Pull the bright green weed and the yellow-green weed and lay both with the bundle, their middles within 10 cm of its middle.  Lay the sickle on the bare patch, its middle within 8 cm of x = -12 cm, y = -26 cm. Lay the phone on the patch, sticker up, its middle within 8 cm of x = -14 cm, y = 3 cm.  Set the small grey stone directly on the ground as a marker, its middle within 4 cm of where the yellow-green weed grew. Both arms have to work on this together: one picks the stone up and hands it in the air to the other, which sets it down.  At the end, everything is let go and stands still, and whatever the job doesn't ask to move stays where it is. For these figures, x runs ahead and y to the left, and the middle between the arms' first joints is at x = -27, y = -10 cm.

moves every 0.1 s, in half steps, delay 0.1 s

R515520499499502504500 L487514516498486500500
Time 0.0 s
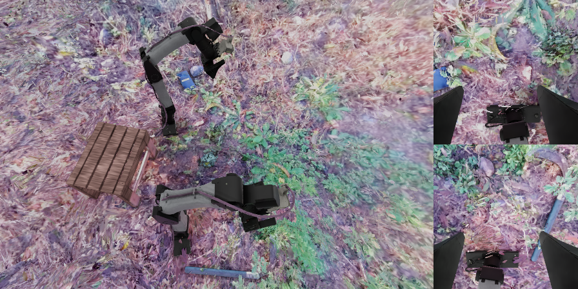C559 R530706303546589507519498402087 L492704478545589506517498402087

R527540497499504506500 L473530533496472501500
R542560494500506510500 L447550560492446500500
R548572494499510514500 L428558579490426498500
R550574494499512514500 L414568590488410498500
R551574492497512514500 L411576594486404499500
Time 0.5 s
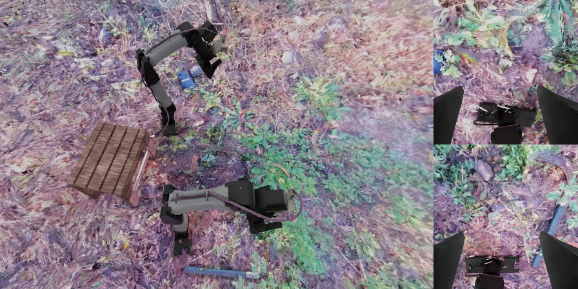C559 R537716303541591506517499401087 L483715488540591514545494411087

R549572492498512512500 L409580595485402501500
R549572492498512512500 L411582596485402501500
R544576493497512514500 L411580596488402500500
R542578492497512514500 L411584596485400501500
R538582494497514514500 L416596591483400503500
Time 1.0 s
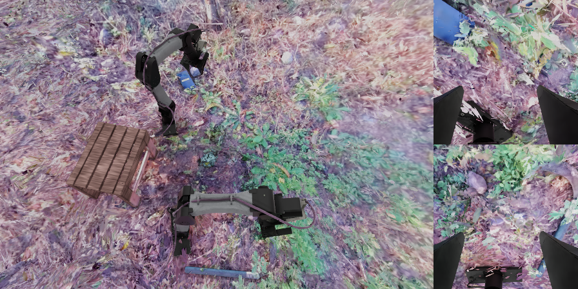C559 R547731302533595503512499401087 L465733509524593527590488459087

R536582495497514514500 L423604586483400505500
R531584496497514514492 L438612571483400503500
R529586498495512513492 L451616561485402503500
R520582500496512511491 L467602540487416503500
R516576503496510511495 L476584528491428504500
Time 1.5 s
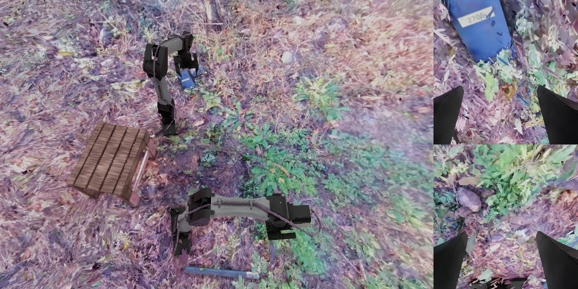C559 R554749301524597500505499400079 L453757524505597525597490520087

R509548504498508508500 L484546517497452504500
R505524503497504504500 L487518512500470502500
R504508503 L490504510502482502500
R505504503 L492502509504488503500
R504504503 L492502509502492502500
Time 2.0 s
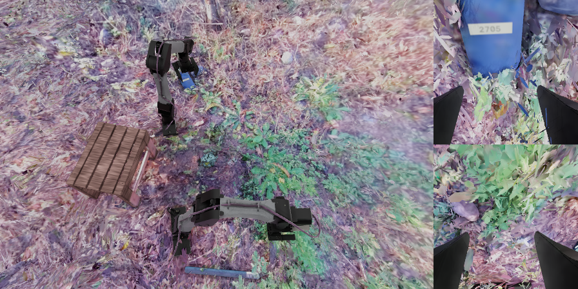C559 R555756301519598499502498400075 L452764526498598521590492542087

R504504503 L492500509502494502500
R502504502 L493500507
L495500505
L499498504
L499498504
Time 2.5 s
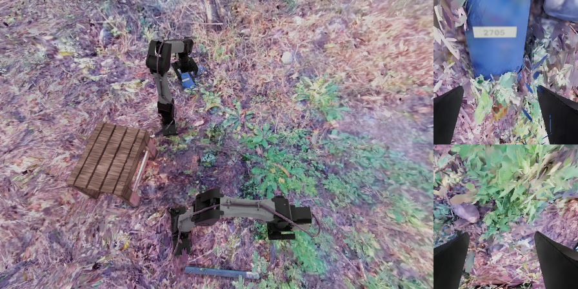C559 R556757301520598498501497400075 L451765527496598521589493545087

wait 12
R500522500501500506500 L502518502498500500500
R498546500501500515500 L502538502494500501500
R498566500502500521500 L498552498487500503500
R498572500501502525500 L496558491483500505500
R500558500502502519500 L495552493483500503500
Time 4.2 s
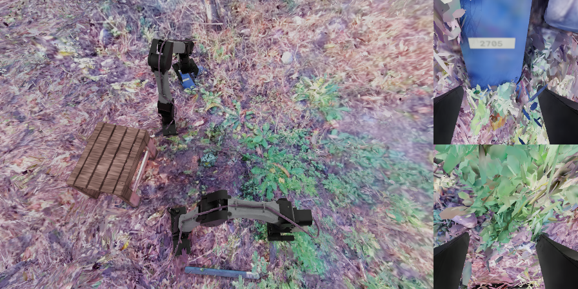C559 R555766301510599498502497400075 L451770528495598519589495546087

R504540499501502515500 L495544495485500503500
R508520500502500509500 L498532498489502502500
R515514499501500504500 L500526500492502500500
R513502499 L500522500492502500500
R513492499 L500524500492502500500
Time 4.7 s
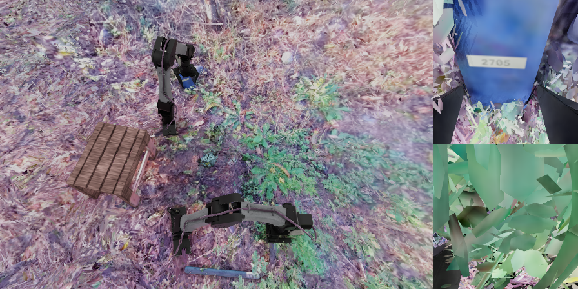C559 R554777301499600498502498400075 L450779528492599510589502547087

R513484499 L500516498494502501500
R515482499 L499510494
R513482499 L498510489
R513482499 L498510489
R510486500 L498510489
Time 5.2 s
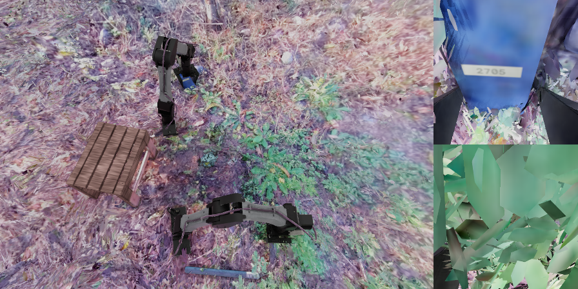C559 R555777301499600498502498400075 L451780529493599509589502546087

R506492499 L498510489
R502496498 L496510489
L498510489
L498510489
R500498500502500500460 L498510489496502501460
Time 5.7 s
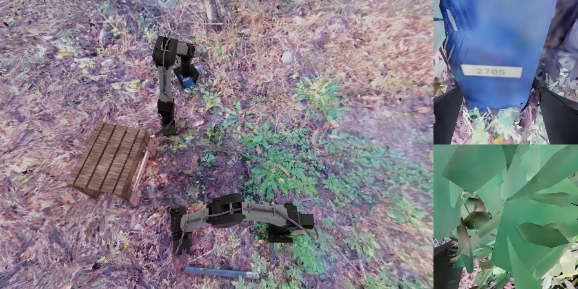C559 R556776301500600498502498400075 L451780529493599509589502546087

R500498500500500500460 L498510489496502501460
R502500500500500500460 L494510489495502503460
R502500502502502500460 L494510489495502503460
R502500502502502500460 L494510489495502503460
R502500502502502500460 L494510489
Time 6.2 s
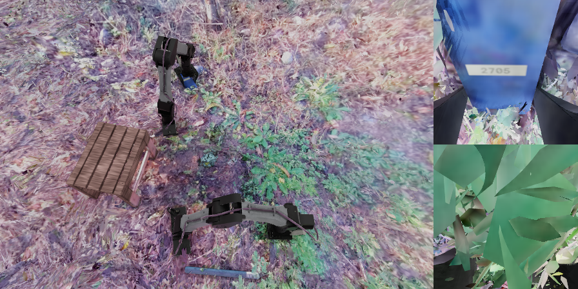C559 R556776301499600497502497400047 L451780530494599509589502546076

L495510487
L494510489
L494510489
L494510489
L494510489
L494510489
L494510489
L495510487
L494510489
R500486502 L499478496498502502490
R500472502 L502448500502500498490
R502444502 L507406504
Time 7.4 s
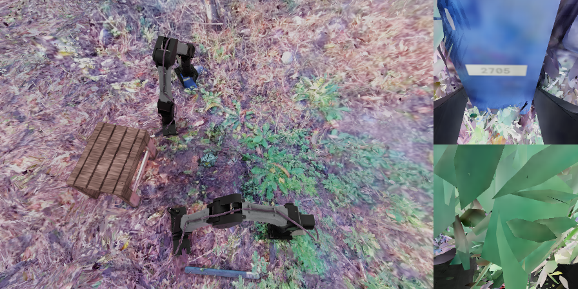C559 R556775301499600498502498400047 L451779528493600507589503546076

R500424500 L514368511511500496490
R501402496497496495490 L542362486515514495490
R501390496495496493490 L568378457518528493490
R486396520495502493490 L591414417512540492490
R469412543497510493490 L599440398506544493490
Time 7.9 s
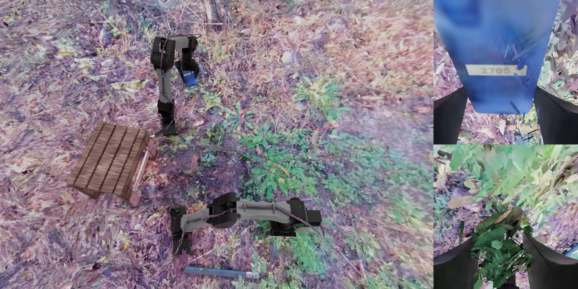C559 R555758303497600501499501400047 L456762522492600505593506537076

R442442574499516494490 L594458383501542494490
R432454594500522490490 L590468372497540495490
R416466601502528490490 L583470366497538493490
R414482601501530494490 L576468360495538493490
R412492598503534496490 L559470353495538493490
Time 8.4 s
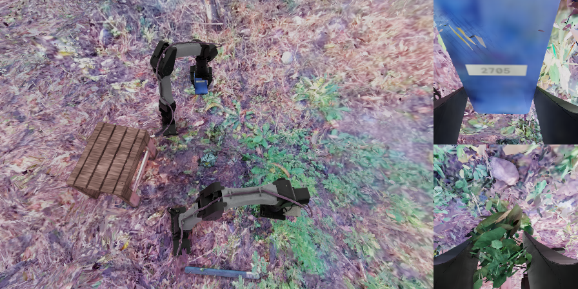C559 R544750321499600504489503401047 L474756498493600505600507503076

R413496596503534496490 L550474349493538493490
R413494594503536496490 L530478343491538492490
R413494594503536496490 L519482340491536492490
R415494595501536496490 L501484337489536494490
R415498593501536496490 L493486337489534494490
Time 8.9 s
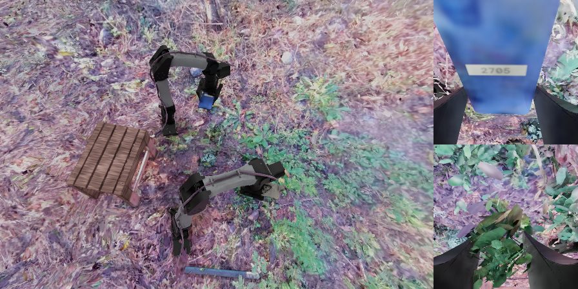C559 R527750344500600508471508405047 L483754468494600504595507469076

R418500591501538494490 L469492343487536493490
R421500588503540495490 L452498347487536495490
R421500586503540495490 L424506362487536495490
R423502584501540494490 L407512375486536497490
R432530572497538495490 L392520388484536497490
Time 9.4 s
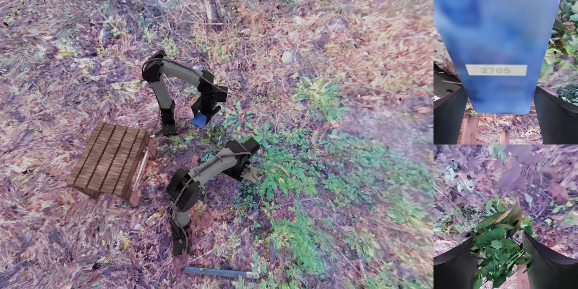C559 R510750368501599513454512412047 L474756438494600502579507438076

R445558558493536496490 L387524397484534497490
R471594521482528498490 L410550424486522499490
R493620496473518501490 L437574448488510500490
R503618476471510502490 L464572474491498502490
R502598470471504500490 L471558490495496505490
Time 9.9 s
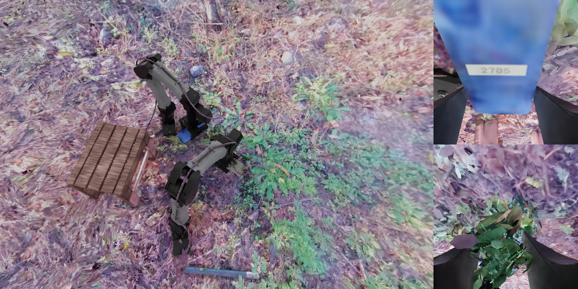C559 R500762381499599511440509421047 L458767423497600498562501422076

R502570472476500497490 L481542494497496505490
R503562474478496496490 L483538492495498503490
R503548474481496494490 L485522493
R503534474485494493490 L483508494
R501522476487494493490 L483502494
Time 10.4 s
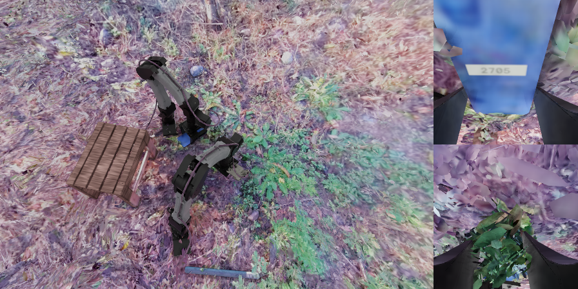C559 R500773380495600503438499422047 L457776423497600498563501423076

R501520476489494492490 L483502494
R503520476489494492490 L483502494
R501520476489494492490 L483502494
R501516478489494494490 L483502494
R501510484493496494490 L483502494
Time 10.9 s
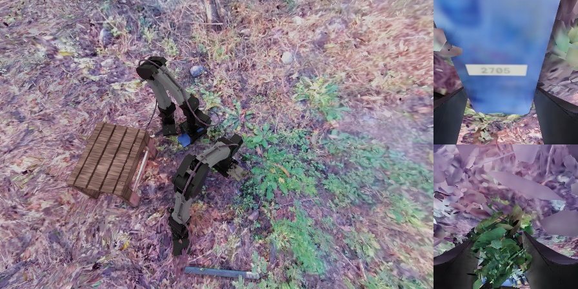C559 R500775379497600500438498422047 L457776423497600498563501423076

R502504490496496497490 L483502494
R501502494 L485502495
L486502497
L490500498
L494500501
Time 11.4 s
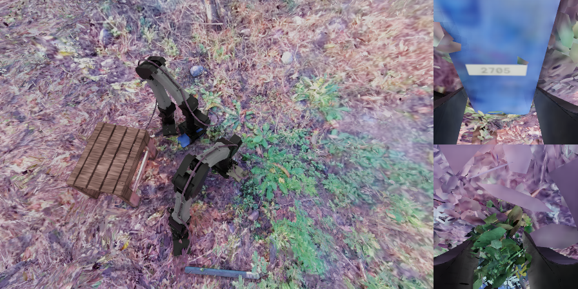C559 R501776377498600498440497420047 L456776422496600496564500423076

L494500501
R500498500500502500520 L498502502500500500514
R500498500500502500520 L502502500500500498511
R500498500500502500517 L502502502502500500510
L504500503
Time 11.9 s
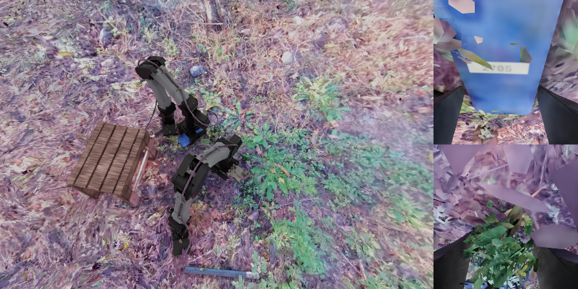C559 R501776377498600498440497420066 L455776422495600495564499423086

R500472500507500495500 L508478502492500488500
R500448500514500493500 L510454500482500478500
R502406498523500486500 L520438500481510474500
R509372498530498482500 L526434501488522477500
R515358466519492486500 L536440505499536484500
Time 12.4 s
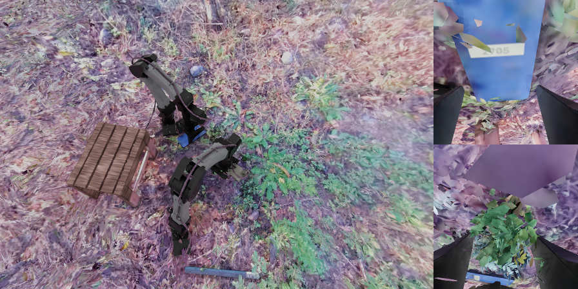C559 R501768377503600504440505420066 L454771422503599489561489422086

R525360438506486491500 L551434500502544482500
R541392408500480492500 L559434500504550480500
R548424385500476488500 L560440506508554481500
R545452362496472489500 L567450510508556481500
R537468348492470490500 L573458513510558480500
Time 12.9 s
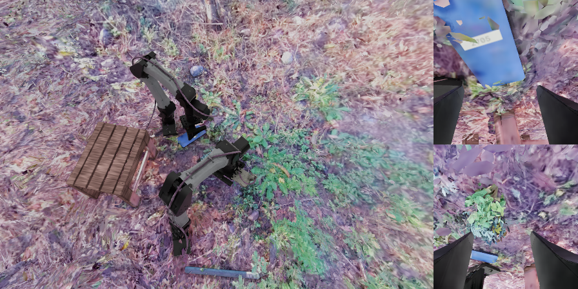C559 R506749359505600504444506417066 L459761422505599488537487408086

R529484341487468493500 L578468518512558480500
R527488338485466495500 L579474521514558480500
R525490340485464495500 L581480523514556480500
R525494338485462495500 L583484523514554480500
R521500337485462495500 L585484522513554478500
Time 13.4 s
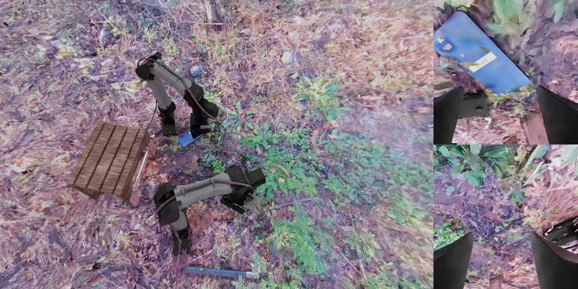C559 R514746325508600496453500412066 L469758423506599490502490401086

R518506336482460496500 L590482521513554478500
R517512340483460494500 L590482521513554478500
R519518340483460494500 L592482521513554478500
R514526342482460496500 L590482521515554479500
R512532341482460498500 L592482521515554479500
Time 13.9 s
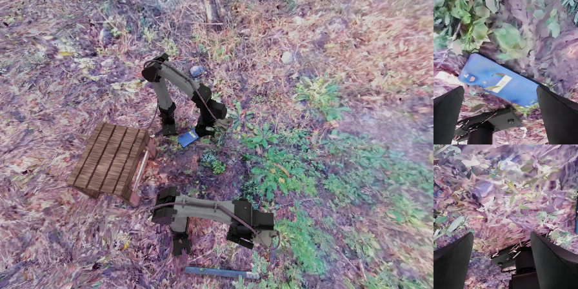C559 R519750291512599487465492407066 L481758425509599491469494405086

R508544351483462503495 L592482521513552478500
R505552356485464505495 L593482523513552478500
R501546386489468506500 L591482523513552478500
R500538412493472505500 L590482521515552479500
R500522453497478504500 L570482519512536482500
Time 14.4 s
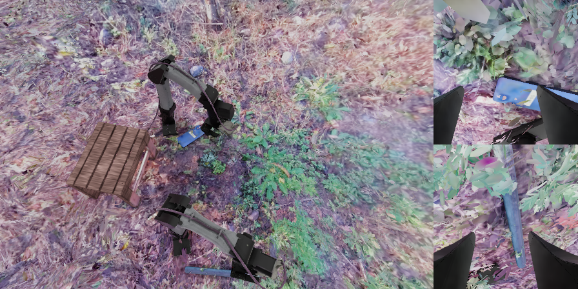C559 R521758262516596479479482404062 L493758427513599492440501420086

R502512478500484502500 L554480517509520486500
R503506495502490500500 L541480517506508489500
R504506499 L540480514504504489500
R506506499 L536482514504500489500
R504506499 L534482513504500491500
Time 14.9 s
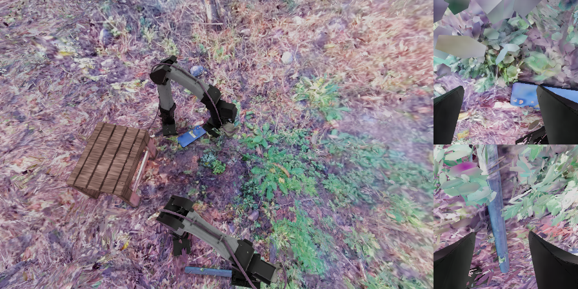C559 R521759258515596478487480403062 L497758428515599492430505429086

R504506501 L527486510504498493500
R504504501 L517492508
R504502503 L505498503
hold
hold
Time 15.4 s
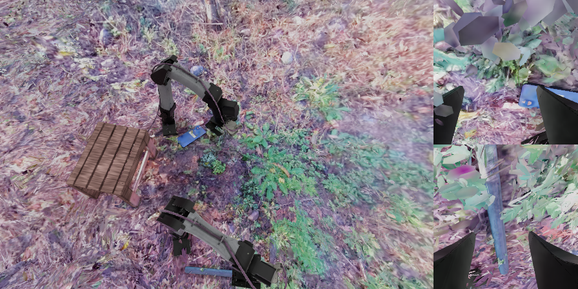C559 R521760257516596479487481403062 L501756429519598494430509429086

hold
hold
R502522500503498507500 L500518498499500504500
R504544503508494512500 L500536498500500510500
R504566503512492519500 L498556498503500517500
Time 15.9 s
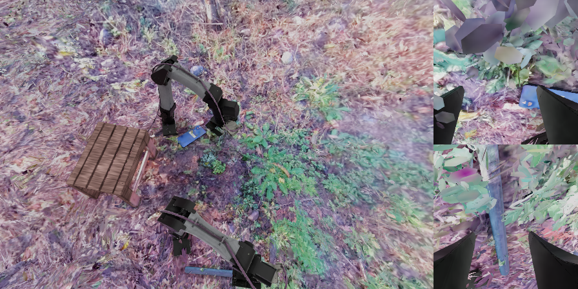C559 R522762257515597480488482402062 L501757429518598494430509429086

R501572504514492521500 L494564499504500521500
R502562502510494519500 L494562499504500521500
R502548498509496514500 L496558497502500519500
R505534497506498509500 L499548494501500515500
R509528494505498505500 L497544493501502515500
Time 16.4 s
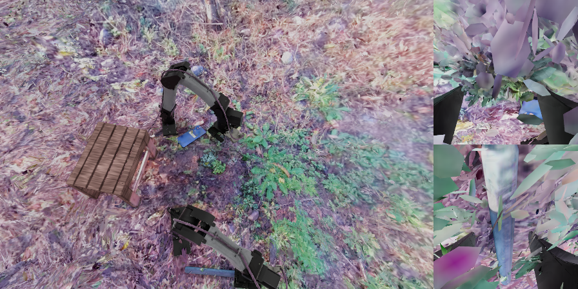C559 R520777259500599490493490401062 L501770430505600500430503428086

R512512492 L497538493500502512500
R514498493 L497536493500500512500
R514490493 L495524493498500508500
R514490493 L497512493
R514490493 L497504493
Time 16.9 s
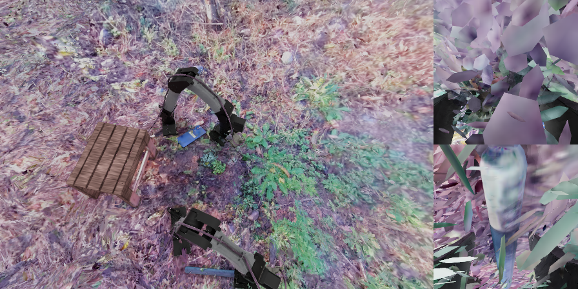C559 R520780259497600492494492401062 L501777430497600503430500428086

R514490493 L497502493
R514490493 L497502493
R511492494 L497502493
R507496497 L497502493
L497502493
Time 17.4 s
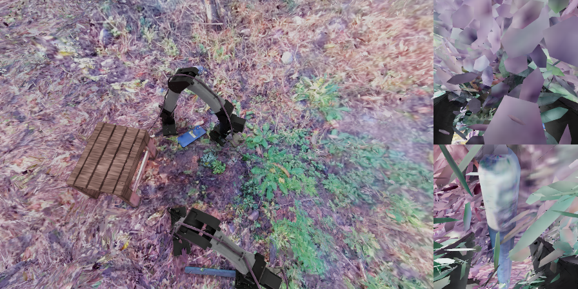C559 R521779258499600491494491401062 L501777430497600502430500428086

L497502495
L496502497
hold
hold
hold
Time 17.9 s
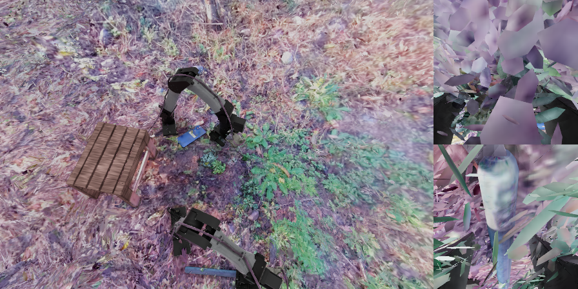C559 R522779258499600491494491401062 L501777429497600501430498428086

R500500500500500502460 L498500500500500502460
R500500500500500502460 L498502502500500500460
R498500500500500502460 L496502499500500502460
R496502501500500502476 L496502499500500502460
R496502499500500502477 L496502499500500502460
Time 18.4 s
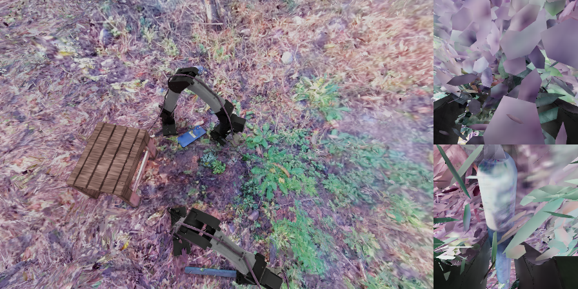C559 R522779258500600491494491401024 L501777430497600501430499429074

R496502499500500502477 L496502499
R496502501 L496502499
R496502501 L496502499
L496502499
hold
L496502499
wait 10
R498476502 L498488500
R498450502 L498474500
R510406502 L502456498
R534366493494500489490 L502444498
R571356513490500481490 L509436496497500493490
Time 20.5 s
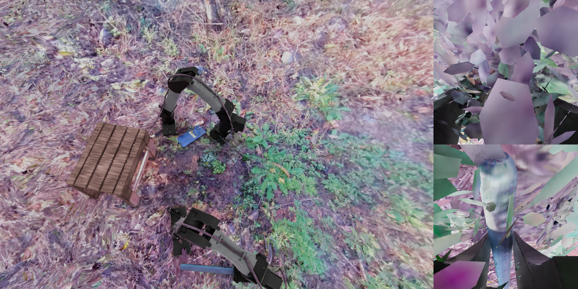C559 R518773260491599496494496400024 L499775430493600501430496429074

R593364542490500480490 L520428494497500487490
R608394582490502480490 L515424489497502483490
R607428604493506482490 L510424482496502481490
R576460626498510489490 L497438473496502481490
R548472641502512492490 L488450461494504480490
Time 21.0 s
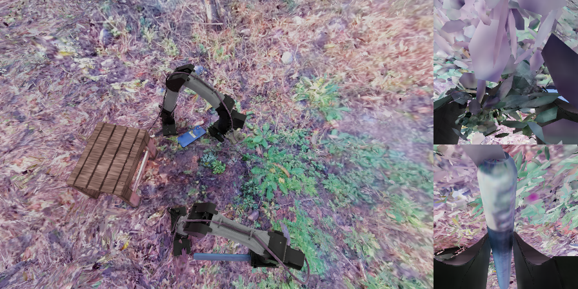C559 R534753274496600492499492400024 L498767428492600500430494429074

R516472648500512492490 L476464458494504480490
R501472651500512488490 L465474462493502484490
R486474654502514488490 L463482464495500485490
R472472654502514488490 L465482462495500485490
R463468652503516486490 L465482462495500485490
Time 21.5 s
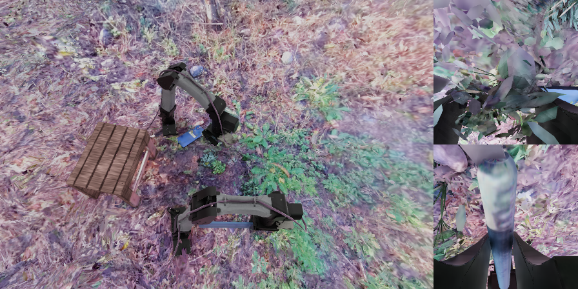C559 R536754305494599491501491400024 L491764419498600496426496432074

R452466651505516487490 L465482462493500484490
R425472634507516487490 L467482464493500484490
R402476617508516489490 L467484464493500484490
R375480580509516488490 L467490464495500485490
R368484556511514486490 L468496467495498487490
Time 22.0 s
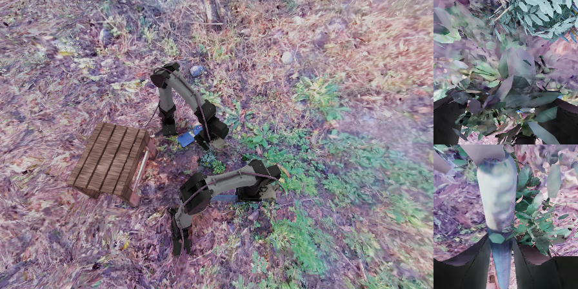C559 R520755332493599488501488401024 L483764411503600492424497436074

R357488530511514488490 L480514479503496495490
R358492517513514488490 L491528492510496502490
R373524512512512490490 L500540502515496505490
R389556514512512490490 L505546503517498508490
R432586512509512494490 L510536500514498503490
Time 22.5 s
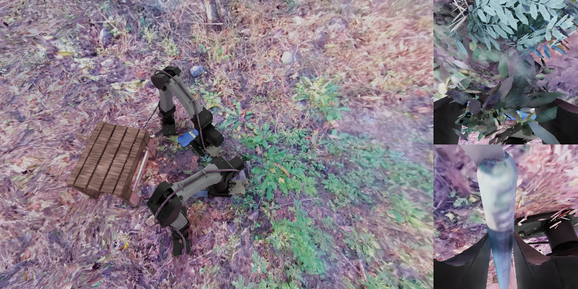C559 R490759336497599490500490400024 L477770407498600495424495436074

R465600509507512497490 L515530497512498500490
R490580508507510497490 L520512492505500495490
R494560507504506499490 L522498492502500490490
R496544507 L522490492500500488490
R498536510 L522490492500500488490
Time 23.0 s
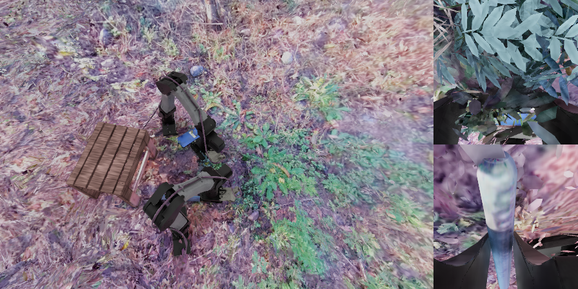C559 R484777336498600492496492400024 L476776408491600502424494435074

R498520510 L522490492500500488490
R498506510 L522490492500500488490
R501498513507502497490 L518492493500500490490
R501496513507502497490 L513494499502500492490
R501496513507502497490 L508494502
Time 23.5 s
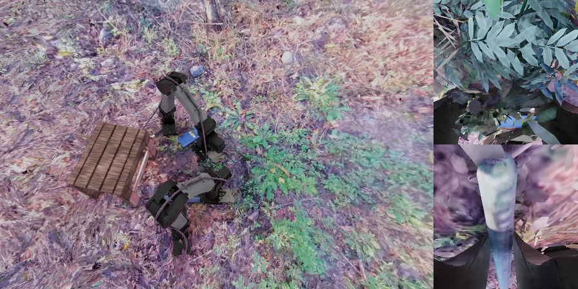C559 R483781336498600492495491400024 L478776407494600501424496435074

R501496513507502497490 L506496501
R502496511 L504496501
R501496506
R501496504
R501496504
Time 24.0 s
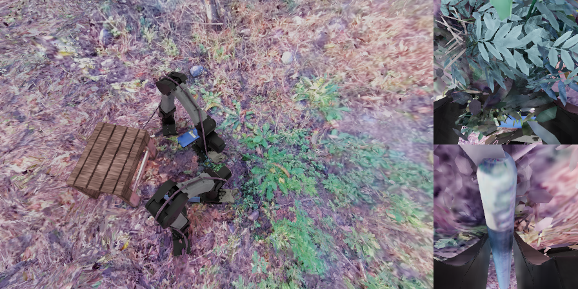C559 R483781336498600493494493400024 L479775407496600502424498435074

R501496504
R502498502
hold
hold
hold
R500500500500500500527 L500498500500500500514
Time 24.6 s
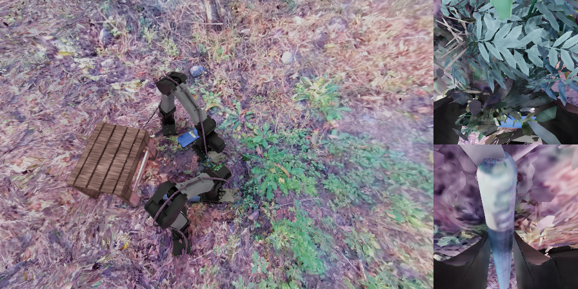C559 R483781337499600494494494400024 L479775407496600502424498435074

R500500500500500500527 L500498500500500500514
R500500500500500500522 L500498500500500500512
hold
hold
hold
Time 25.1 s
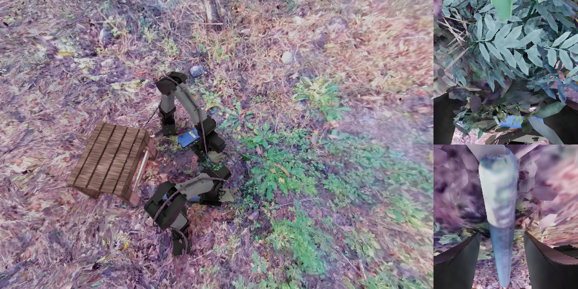C559 R483781337499600495494495400050 L479775407496600502424498435086

hold
L498474500493500494500
L500450498486500487500
R502476498510500492500 L500420500478500477500
R502450500522500482500 L494410507476500477500
R517410495524508474500 L490428516481500484500
R529388488516516473500 L494448521488502489500
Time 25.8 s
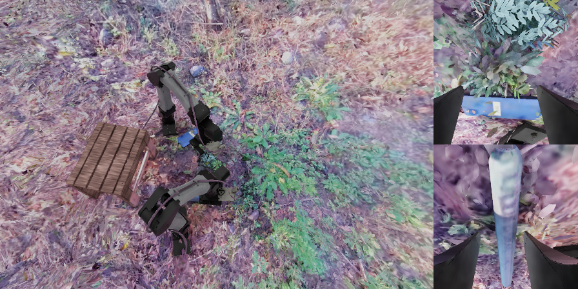C559 R484776338506600503494503400050 L481759405513598486424501435086

R562376486501528474500 L495464525491502496500
R594366489492538468500 L502468531491502496500
R626394475483548466500 L511466535487504495500
R647428461476552468500 L515468536487506495500
R658464449471552472500 L521476539487508495500
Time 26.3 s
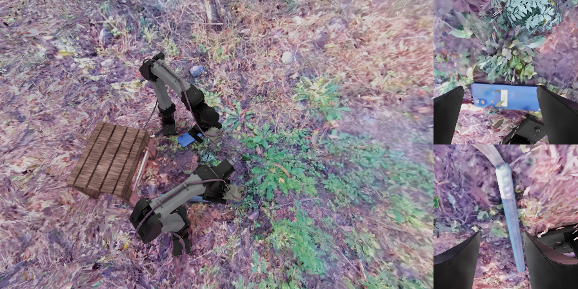C559 R497752335522598500474506404050 L483747409523595477425502434086

R659482443471548474500 L524482540485510495500
R663490444471546472500 L528486543485512495500
R665492444471548472500 L528488541483512494500
R643516450471548472518 L529490537483514494500
R621540456473548472518 L529490537481514492500
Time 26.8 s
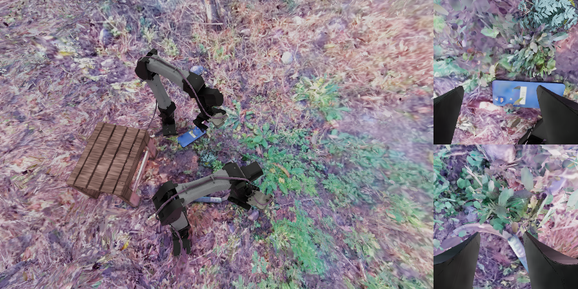C559 R529751327533592477446498416054 L490740420530590468426501433086

R581554466476542477529 L528490532481514492500
R557556473478538479519 L528488530481514492500
R530536475482526486511 L516496513487514495500
R509524475487518493500 L508500500490514498500
R504510482491510496500 L504502491492512498500
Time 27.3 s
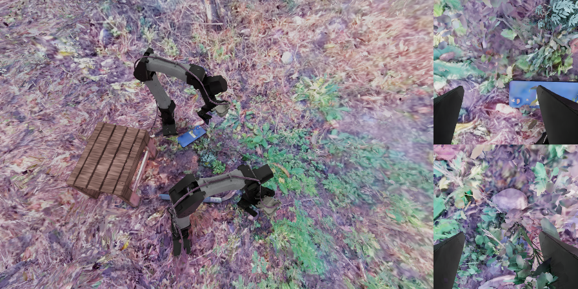C559 R542761323537584461429499430086 L495738427534585460424499435086

R503508486490506498500 L504504493494508501500
R503506486492504500500 L503504495494506501500
R500508488492502500500 L505504495496504501500
R500508490494502501500 L503504496
R500506492 L502506498
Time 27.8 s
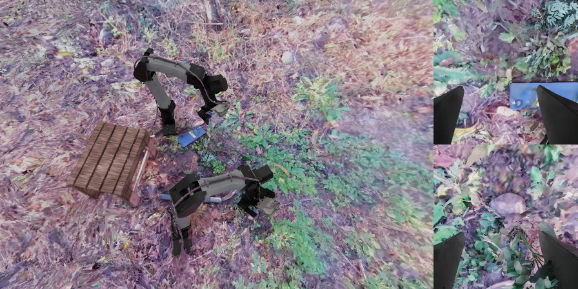C559 R543761322537583458427498432086 L496737426533584457422499437086

R501504496 L502506498
L502506500
L500506500
hold
hold
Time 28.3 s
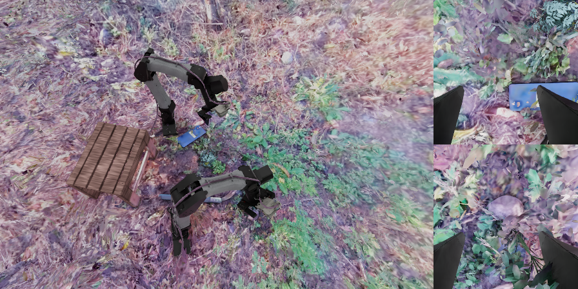C559 R543762321537582456426497432086 L496738426532584456421498438086

hold
R503518496512500513500
R507534493522498523500
R512554492537496538500
R516556499550494545500
R518548512553492542500
R514540519550490535500
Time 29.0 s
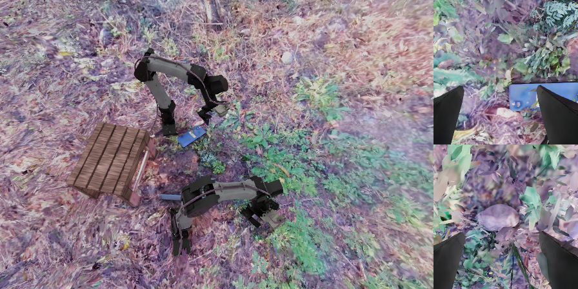C559 R544773316517593467424491435086 L496738426532584456421498438086

R509530524537488526500
R510524522525490517500
R508518520516492511500
R509516514511494508500
R511510508509496506500
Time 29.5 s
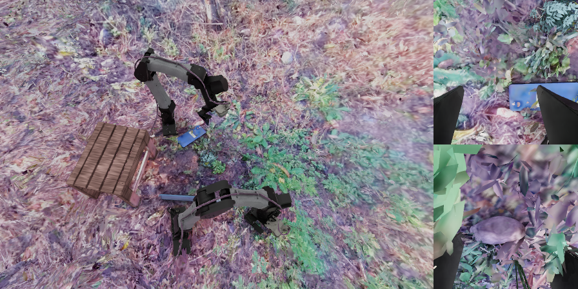C559 R544783317501598481428488432086 L496738426532584456421498438086

R511508506509498506500
R513506507507498506500
R509512504507498507500
R507512506505498505500
R503512505505498505500
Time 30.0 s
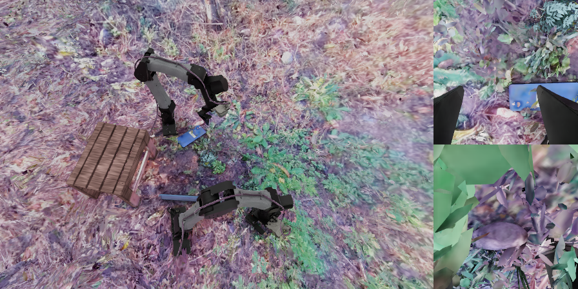C559 R544784317497598482429486431086 L496738426532584456421498438086

R503510505505500505500
R503512505505500505500
R503512505
R501512504
R501510504
R501510504
R503510505
R503512505504500503460
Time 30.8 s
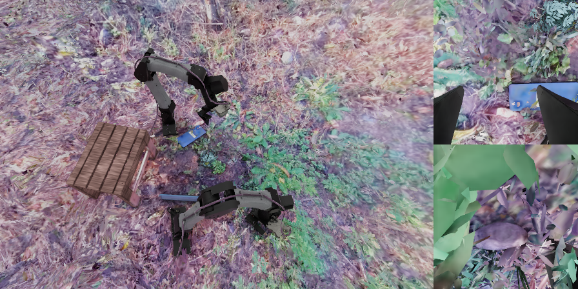C559 R544784317497598483429486431086 L496738426532584456421497438086

R503510505504500503460
R500510502503500505460
R500508502503500505460
R500508502504500503460
R500508502502498502460
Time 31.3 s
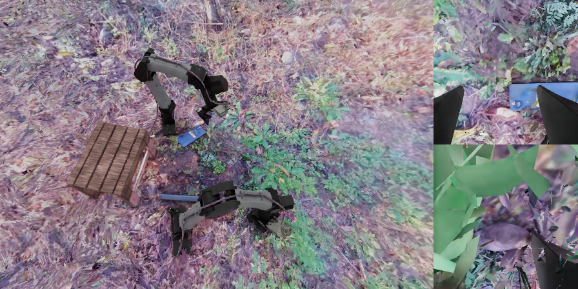C559 R545785317497599483429486431066 L496738426532584456422498438086

R500508502
R500508502
R500508502
R500508502
R500508502
R500508502
R500508502
R500508502
R500488502 L507496493490494508500
R500468500500500500490 L515494487481486514500
R504432501 L523484476467476524500
R512398502 L532468466456470526500
R527364506504486480490 L533458460449468528500
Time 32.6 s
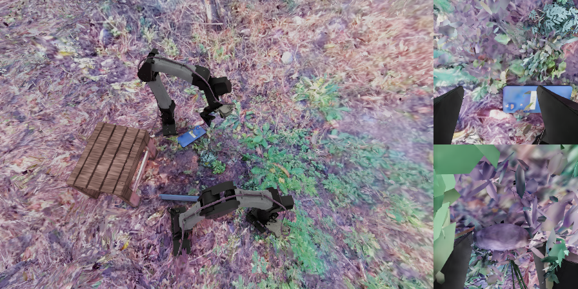C559 R542782317491598482430481431066 L498740426527584453428486432086

R531342508508472471490 L532458455446468532500
R523332519511442455490 L532458455446466532500
R512330529514418444490 L532456454446466532500
R483358564514402433490 L532454454446466532500
R454394593513396429490 L532454455446466534500
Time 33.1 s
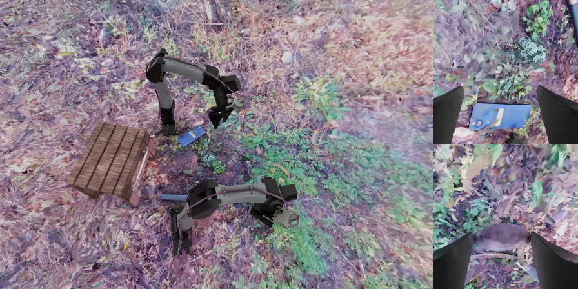C559 R546757319516598486448497415066 L504738420524574438452454426086

R428424612510396433490 L529456457444466535500
R420436618509398435490 L529456457443466537500
R423440617510400433490 L523462458445466540500
R423440615510402431490 L513474458446466546500
R429446616509402428490 L508486461445466550500
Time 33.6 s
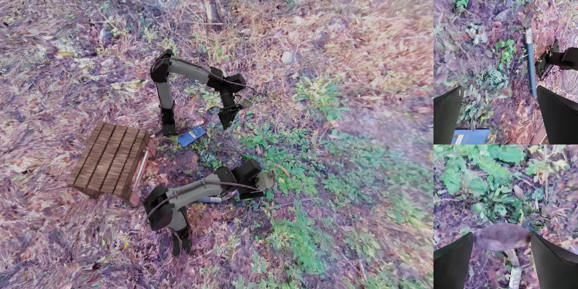C559 R536743343562576520514515402066 L512734412530557424477427436086

R433452619507402428490 L506490462446468554500
R444464623518406442490 L504492462445468556494
R449474626527406457490 L506494462445468556494
R458482634544408483490 L502498460445470558493
R457498646554404505490 L500502459447470560500
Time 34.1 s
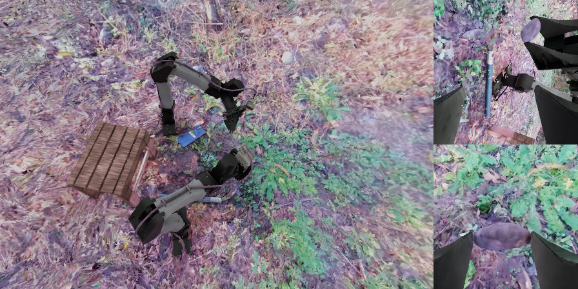C559 R530734369565538566568510428066 L518734406540538416505408461080

R458510626549412518490 L498506461451474559495
R455512599542424525490 L499508465456476556500
R455488558529446518490 L501506478471484543500
R461470531518464510490 L500506488483490531500
R476450516516478499490 L503500495492494519500
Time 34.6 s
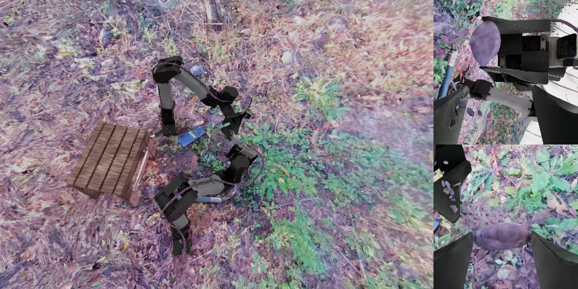C559 R527742390529522593588531465066 L518734400545526414533406489075

R487446512513486495490 L501498494496498509500
R494452509511490494490 L501500496
R496456507509490494490 L499500496
R497462505507492493490 L499500496
R497472504506496493490
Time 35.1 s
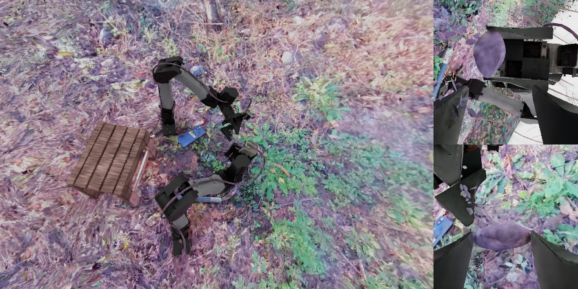C559 R525738391523518596590533472066 L518734399545526414538408492075

R498480502503498495490
R498484500
R500484500
R500488500
R500492500
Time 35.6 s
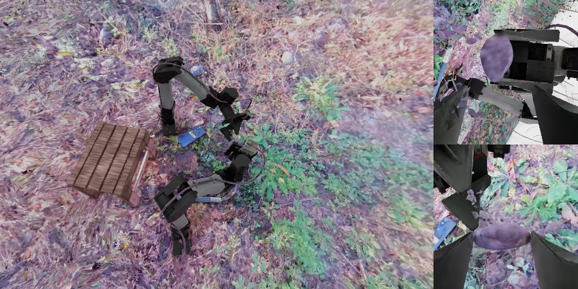C559 R525736392522516596591532474066 L518734399545526414539408492075

R500498500
hold
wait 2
L511504484495498497500
L523512470488494498500
L524520462485492503495
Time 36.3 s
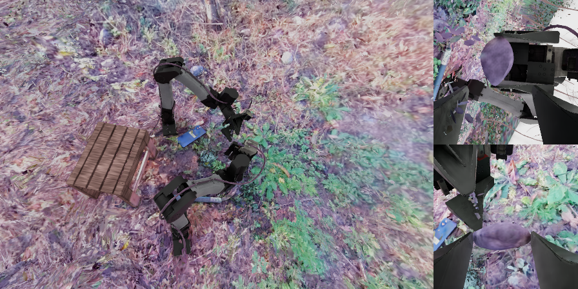C559 R525735392522516596591532474066 L520734397545523414535407494075

L522528464485492511495
L518528471489492514500
L517522475493494513500
L517512477496494507500
L521502476
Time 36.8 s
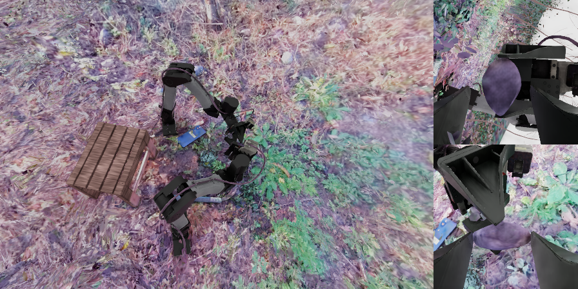C559 R525735392522516596591532474066 L523739390547519414538408500070

L520492484
L516490493
L510490500
L508490500
L506490499498498498460
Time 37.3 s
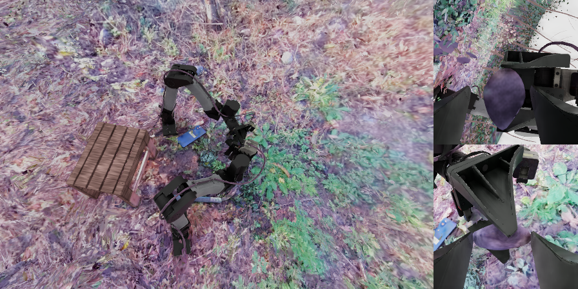C559 R525735392522516596591532474066 L525740387547519414539408501070

L506492501498500500460
L502494500498500500460
L502496500500500500460
L502498500500500500460
L502498500500500500460
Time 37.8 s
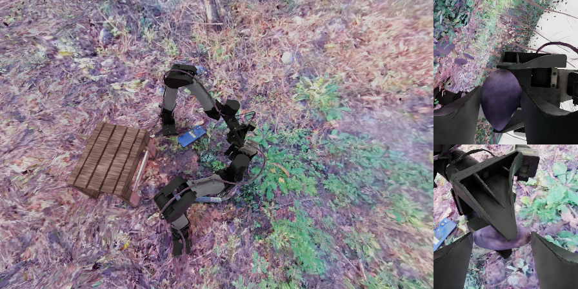C559 R525735391522516596591532474066 L526739387548518414538408502045

hold
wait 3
R500502498500500502522
R500502500500500502522
R500502500500500502519
hold
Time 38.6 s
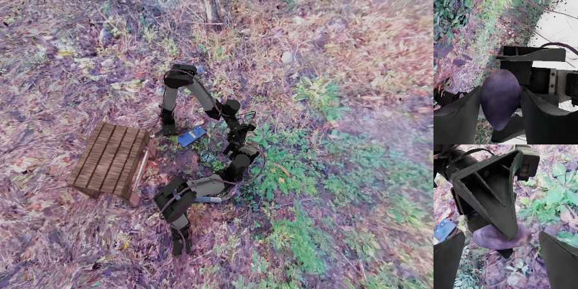C559 R525735391522516596591531474086 L526738387548518414538408502045

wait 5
R496500479
R492496458
R486490421494502499500 L492506511511504494490
R476492397488504498500 L488510520523506488490
R477488385474514488500 L479504532541514468490
R483484384461522480500 L478484548554522448490
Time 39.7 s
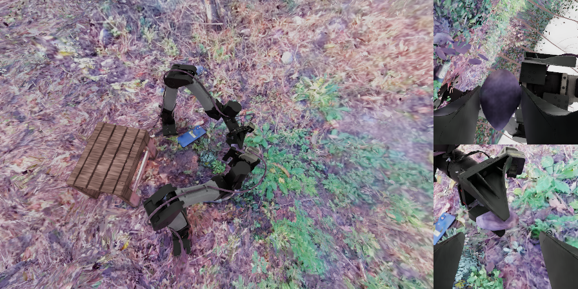C559 R524732378528521594589532467086 L524745388545529415545411493045

R494478389455526470500 L480470559566530430490
R520464392453530460500 L483472562572534421490
R531462410459526461500 L485482564578538418490
R531470427466522466500 L488494569582538419490
R526486454476514477500 L493498574584536421490
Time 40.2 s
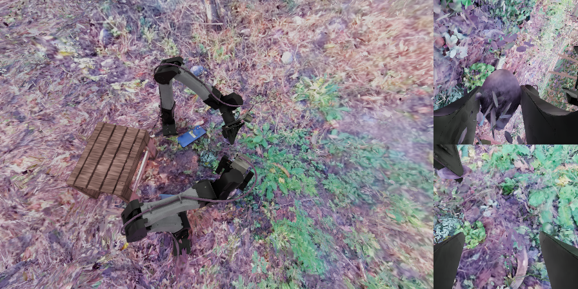C559 R520727357545541579584511447086 L515748399538555425520416449045

R519496475484508487500 L494500576585536424490
R515498489491504492500 L494502576586534428490
R510498492495502495500 L490508576589534433490
R507498495 L481522572590532439490
R507498495 L474538574593530446490
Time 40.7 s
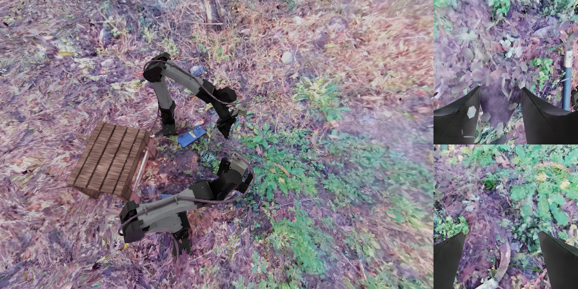C559 R522726353551544574582501443086 L511750412550570449478453414045

R505498497 L472564578577520463490
R504500499 L471582580562508476490
L471598570542498492490
L469602553530494502490
R500504500 L479580532518494504490
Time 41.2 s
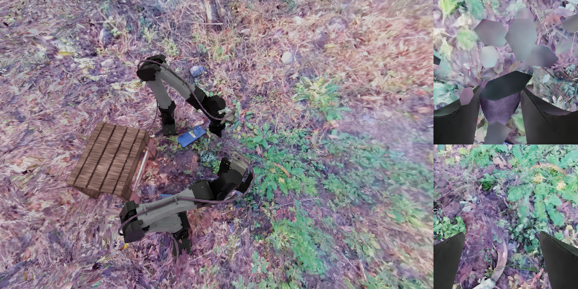C559 R523726352552543574582499442086 L505765425558576472464493407045

R500504500 L481570523513496505490
R500504500 L487554514508498502490
L490548508
L489536506
L487522505
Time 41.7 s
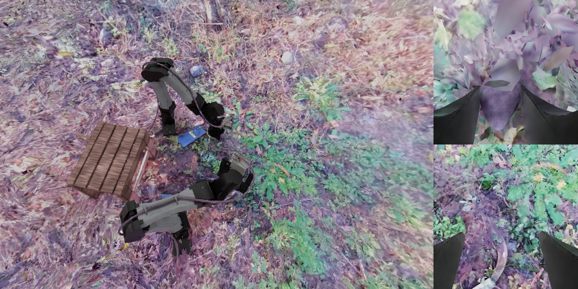C559 R523726352552544573582499442086 L504776428558578478467498406045

L491510504
L493508503
L493508503
L493508503
L493506503
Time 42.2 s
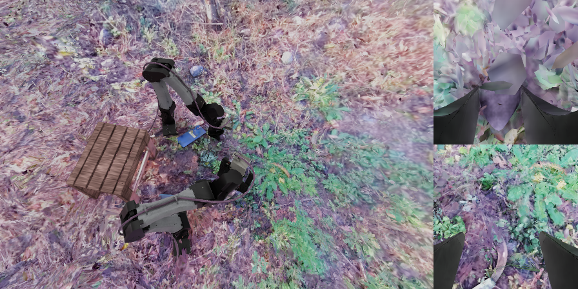C559 R523726352552544573582499442086 L503778428558579478467498406045

L496504501
hold
hold
hold
hold
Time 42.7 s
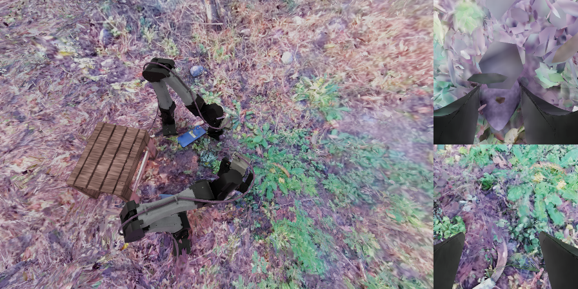C559 R523726352552544573582499442086 L503778428558579479467499406045

L498502502502500502520
L498502502500500502520
L498502502500500500518
L495502497
L495504497
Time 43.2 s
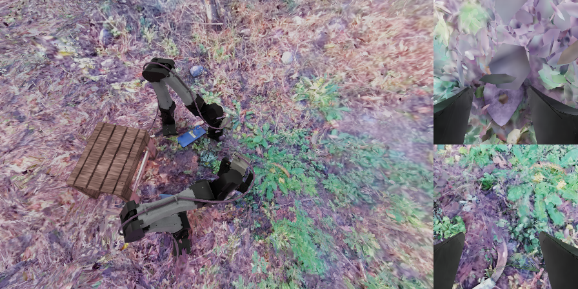C559 R523726352552544573582499442086 L503778429559578480468500405064

L494502499
L495502497
L495502497
L496502497
L496484497496502497500
L496462497496502491500
L497428504495502487500
L509396508494500480500
L514368523495500485500
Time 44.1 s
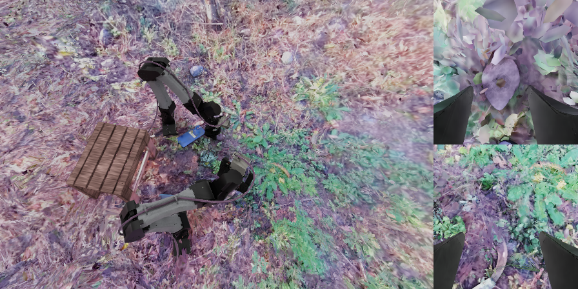C559 R523726352552544573582499442086 L499774429558579478466499406064

L517350536498498489500
L528340541498498489500
L529342539499500487500
L528370530499502487500
L525392526499502487500
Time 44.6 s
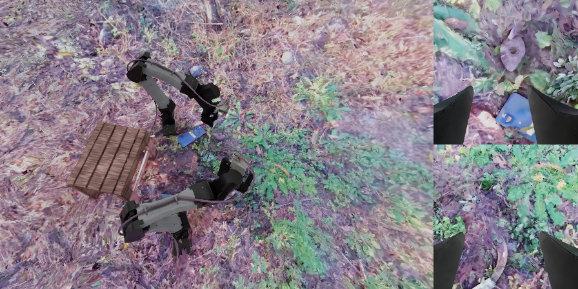C559 R523726352552544573582499442087 L495752437553582479467498406064

L523424515499502487500
L525444509499500485500
L524456505499500485500
L523458507500498488500
L523458507500498488500
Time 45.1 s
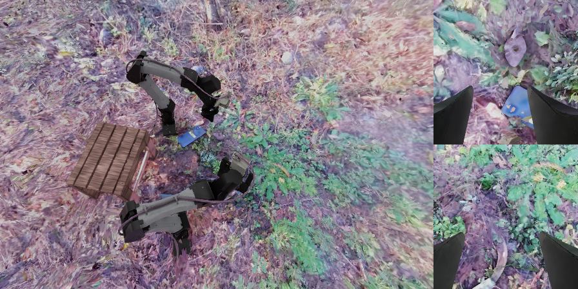C559 R523726352552544573582499442087 L495746439553582478465497406064

L523458507499496485500
L519470506500496490500
L511482504499498494500
L510488502
L504496501
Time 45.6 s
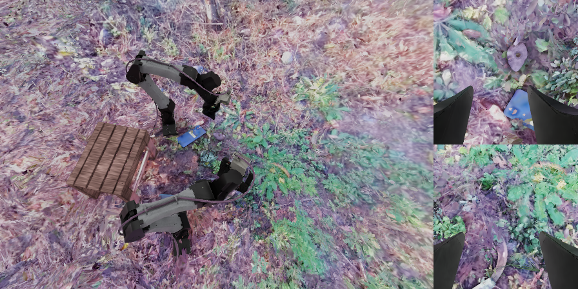C559 R523726352552544573582499442087 L498741439556580478466498406064

L502498500
hold
hold
hold
hold
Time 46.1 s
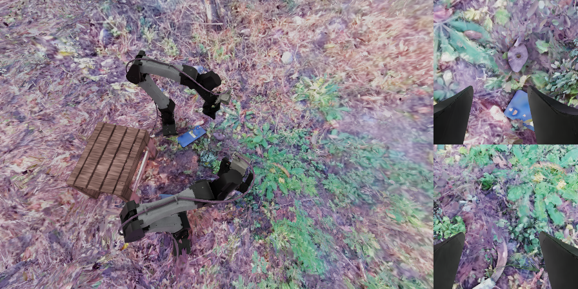C559 R523726352552544573582499442087 L498741439557579478466498406064

hold
hold
hold
hold
hold
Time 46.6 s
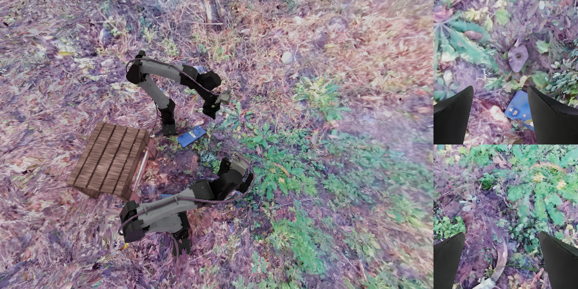C559 R523726352552544573582499442087 L498741439557579478466498406064

hold
hold
hold
hold
hold
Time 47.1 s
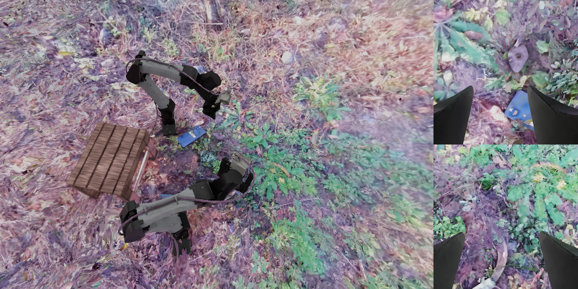C559 R523726352552544573582499442087 L498741439557579478466498406064

done
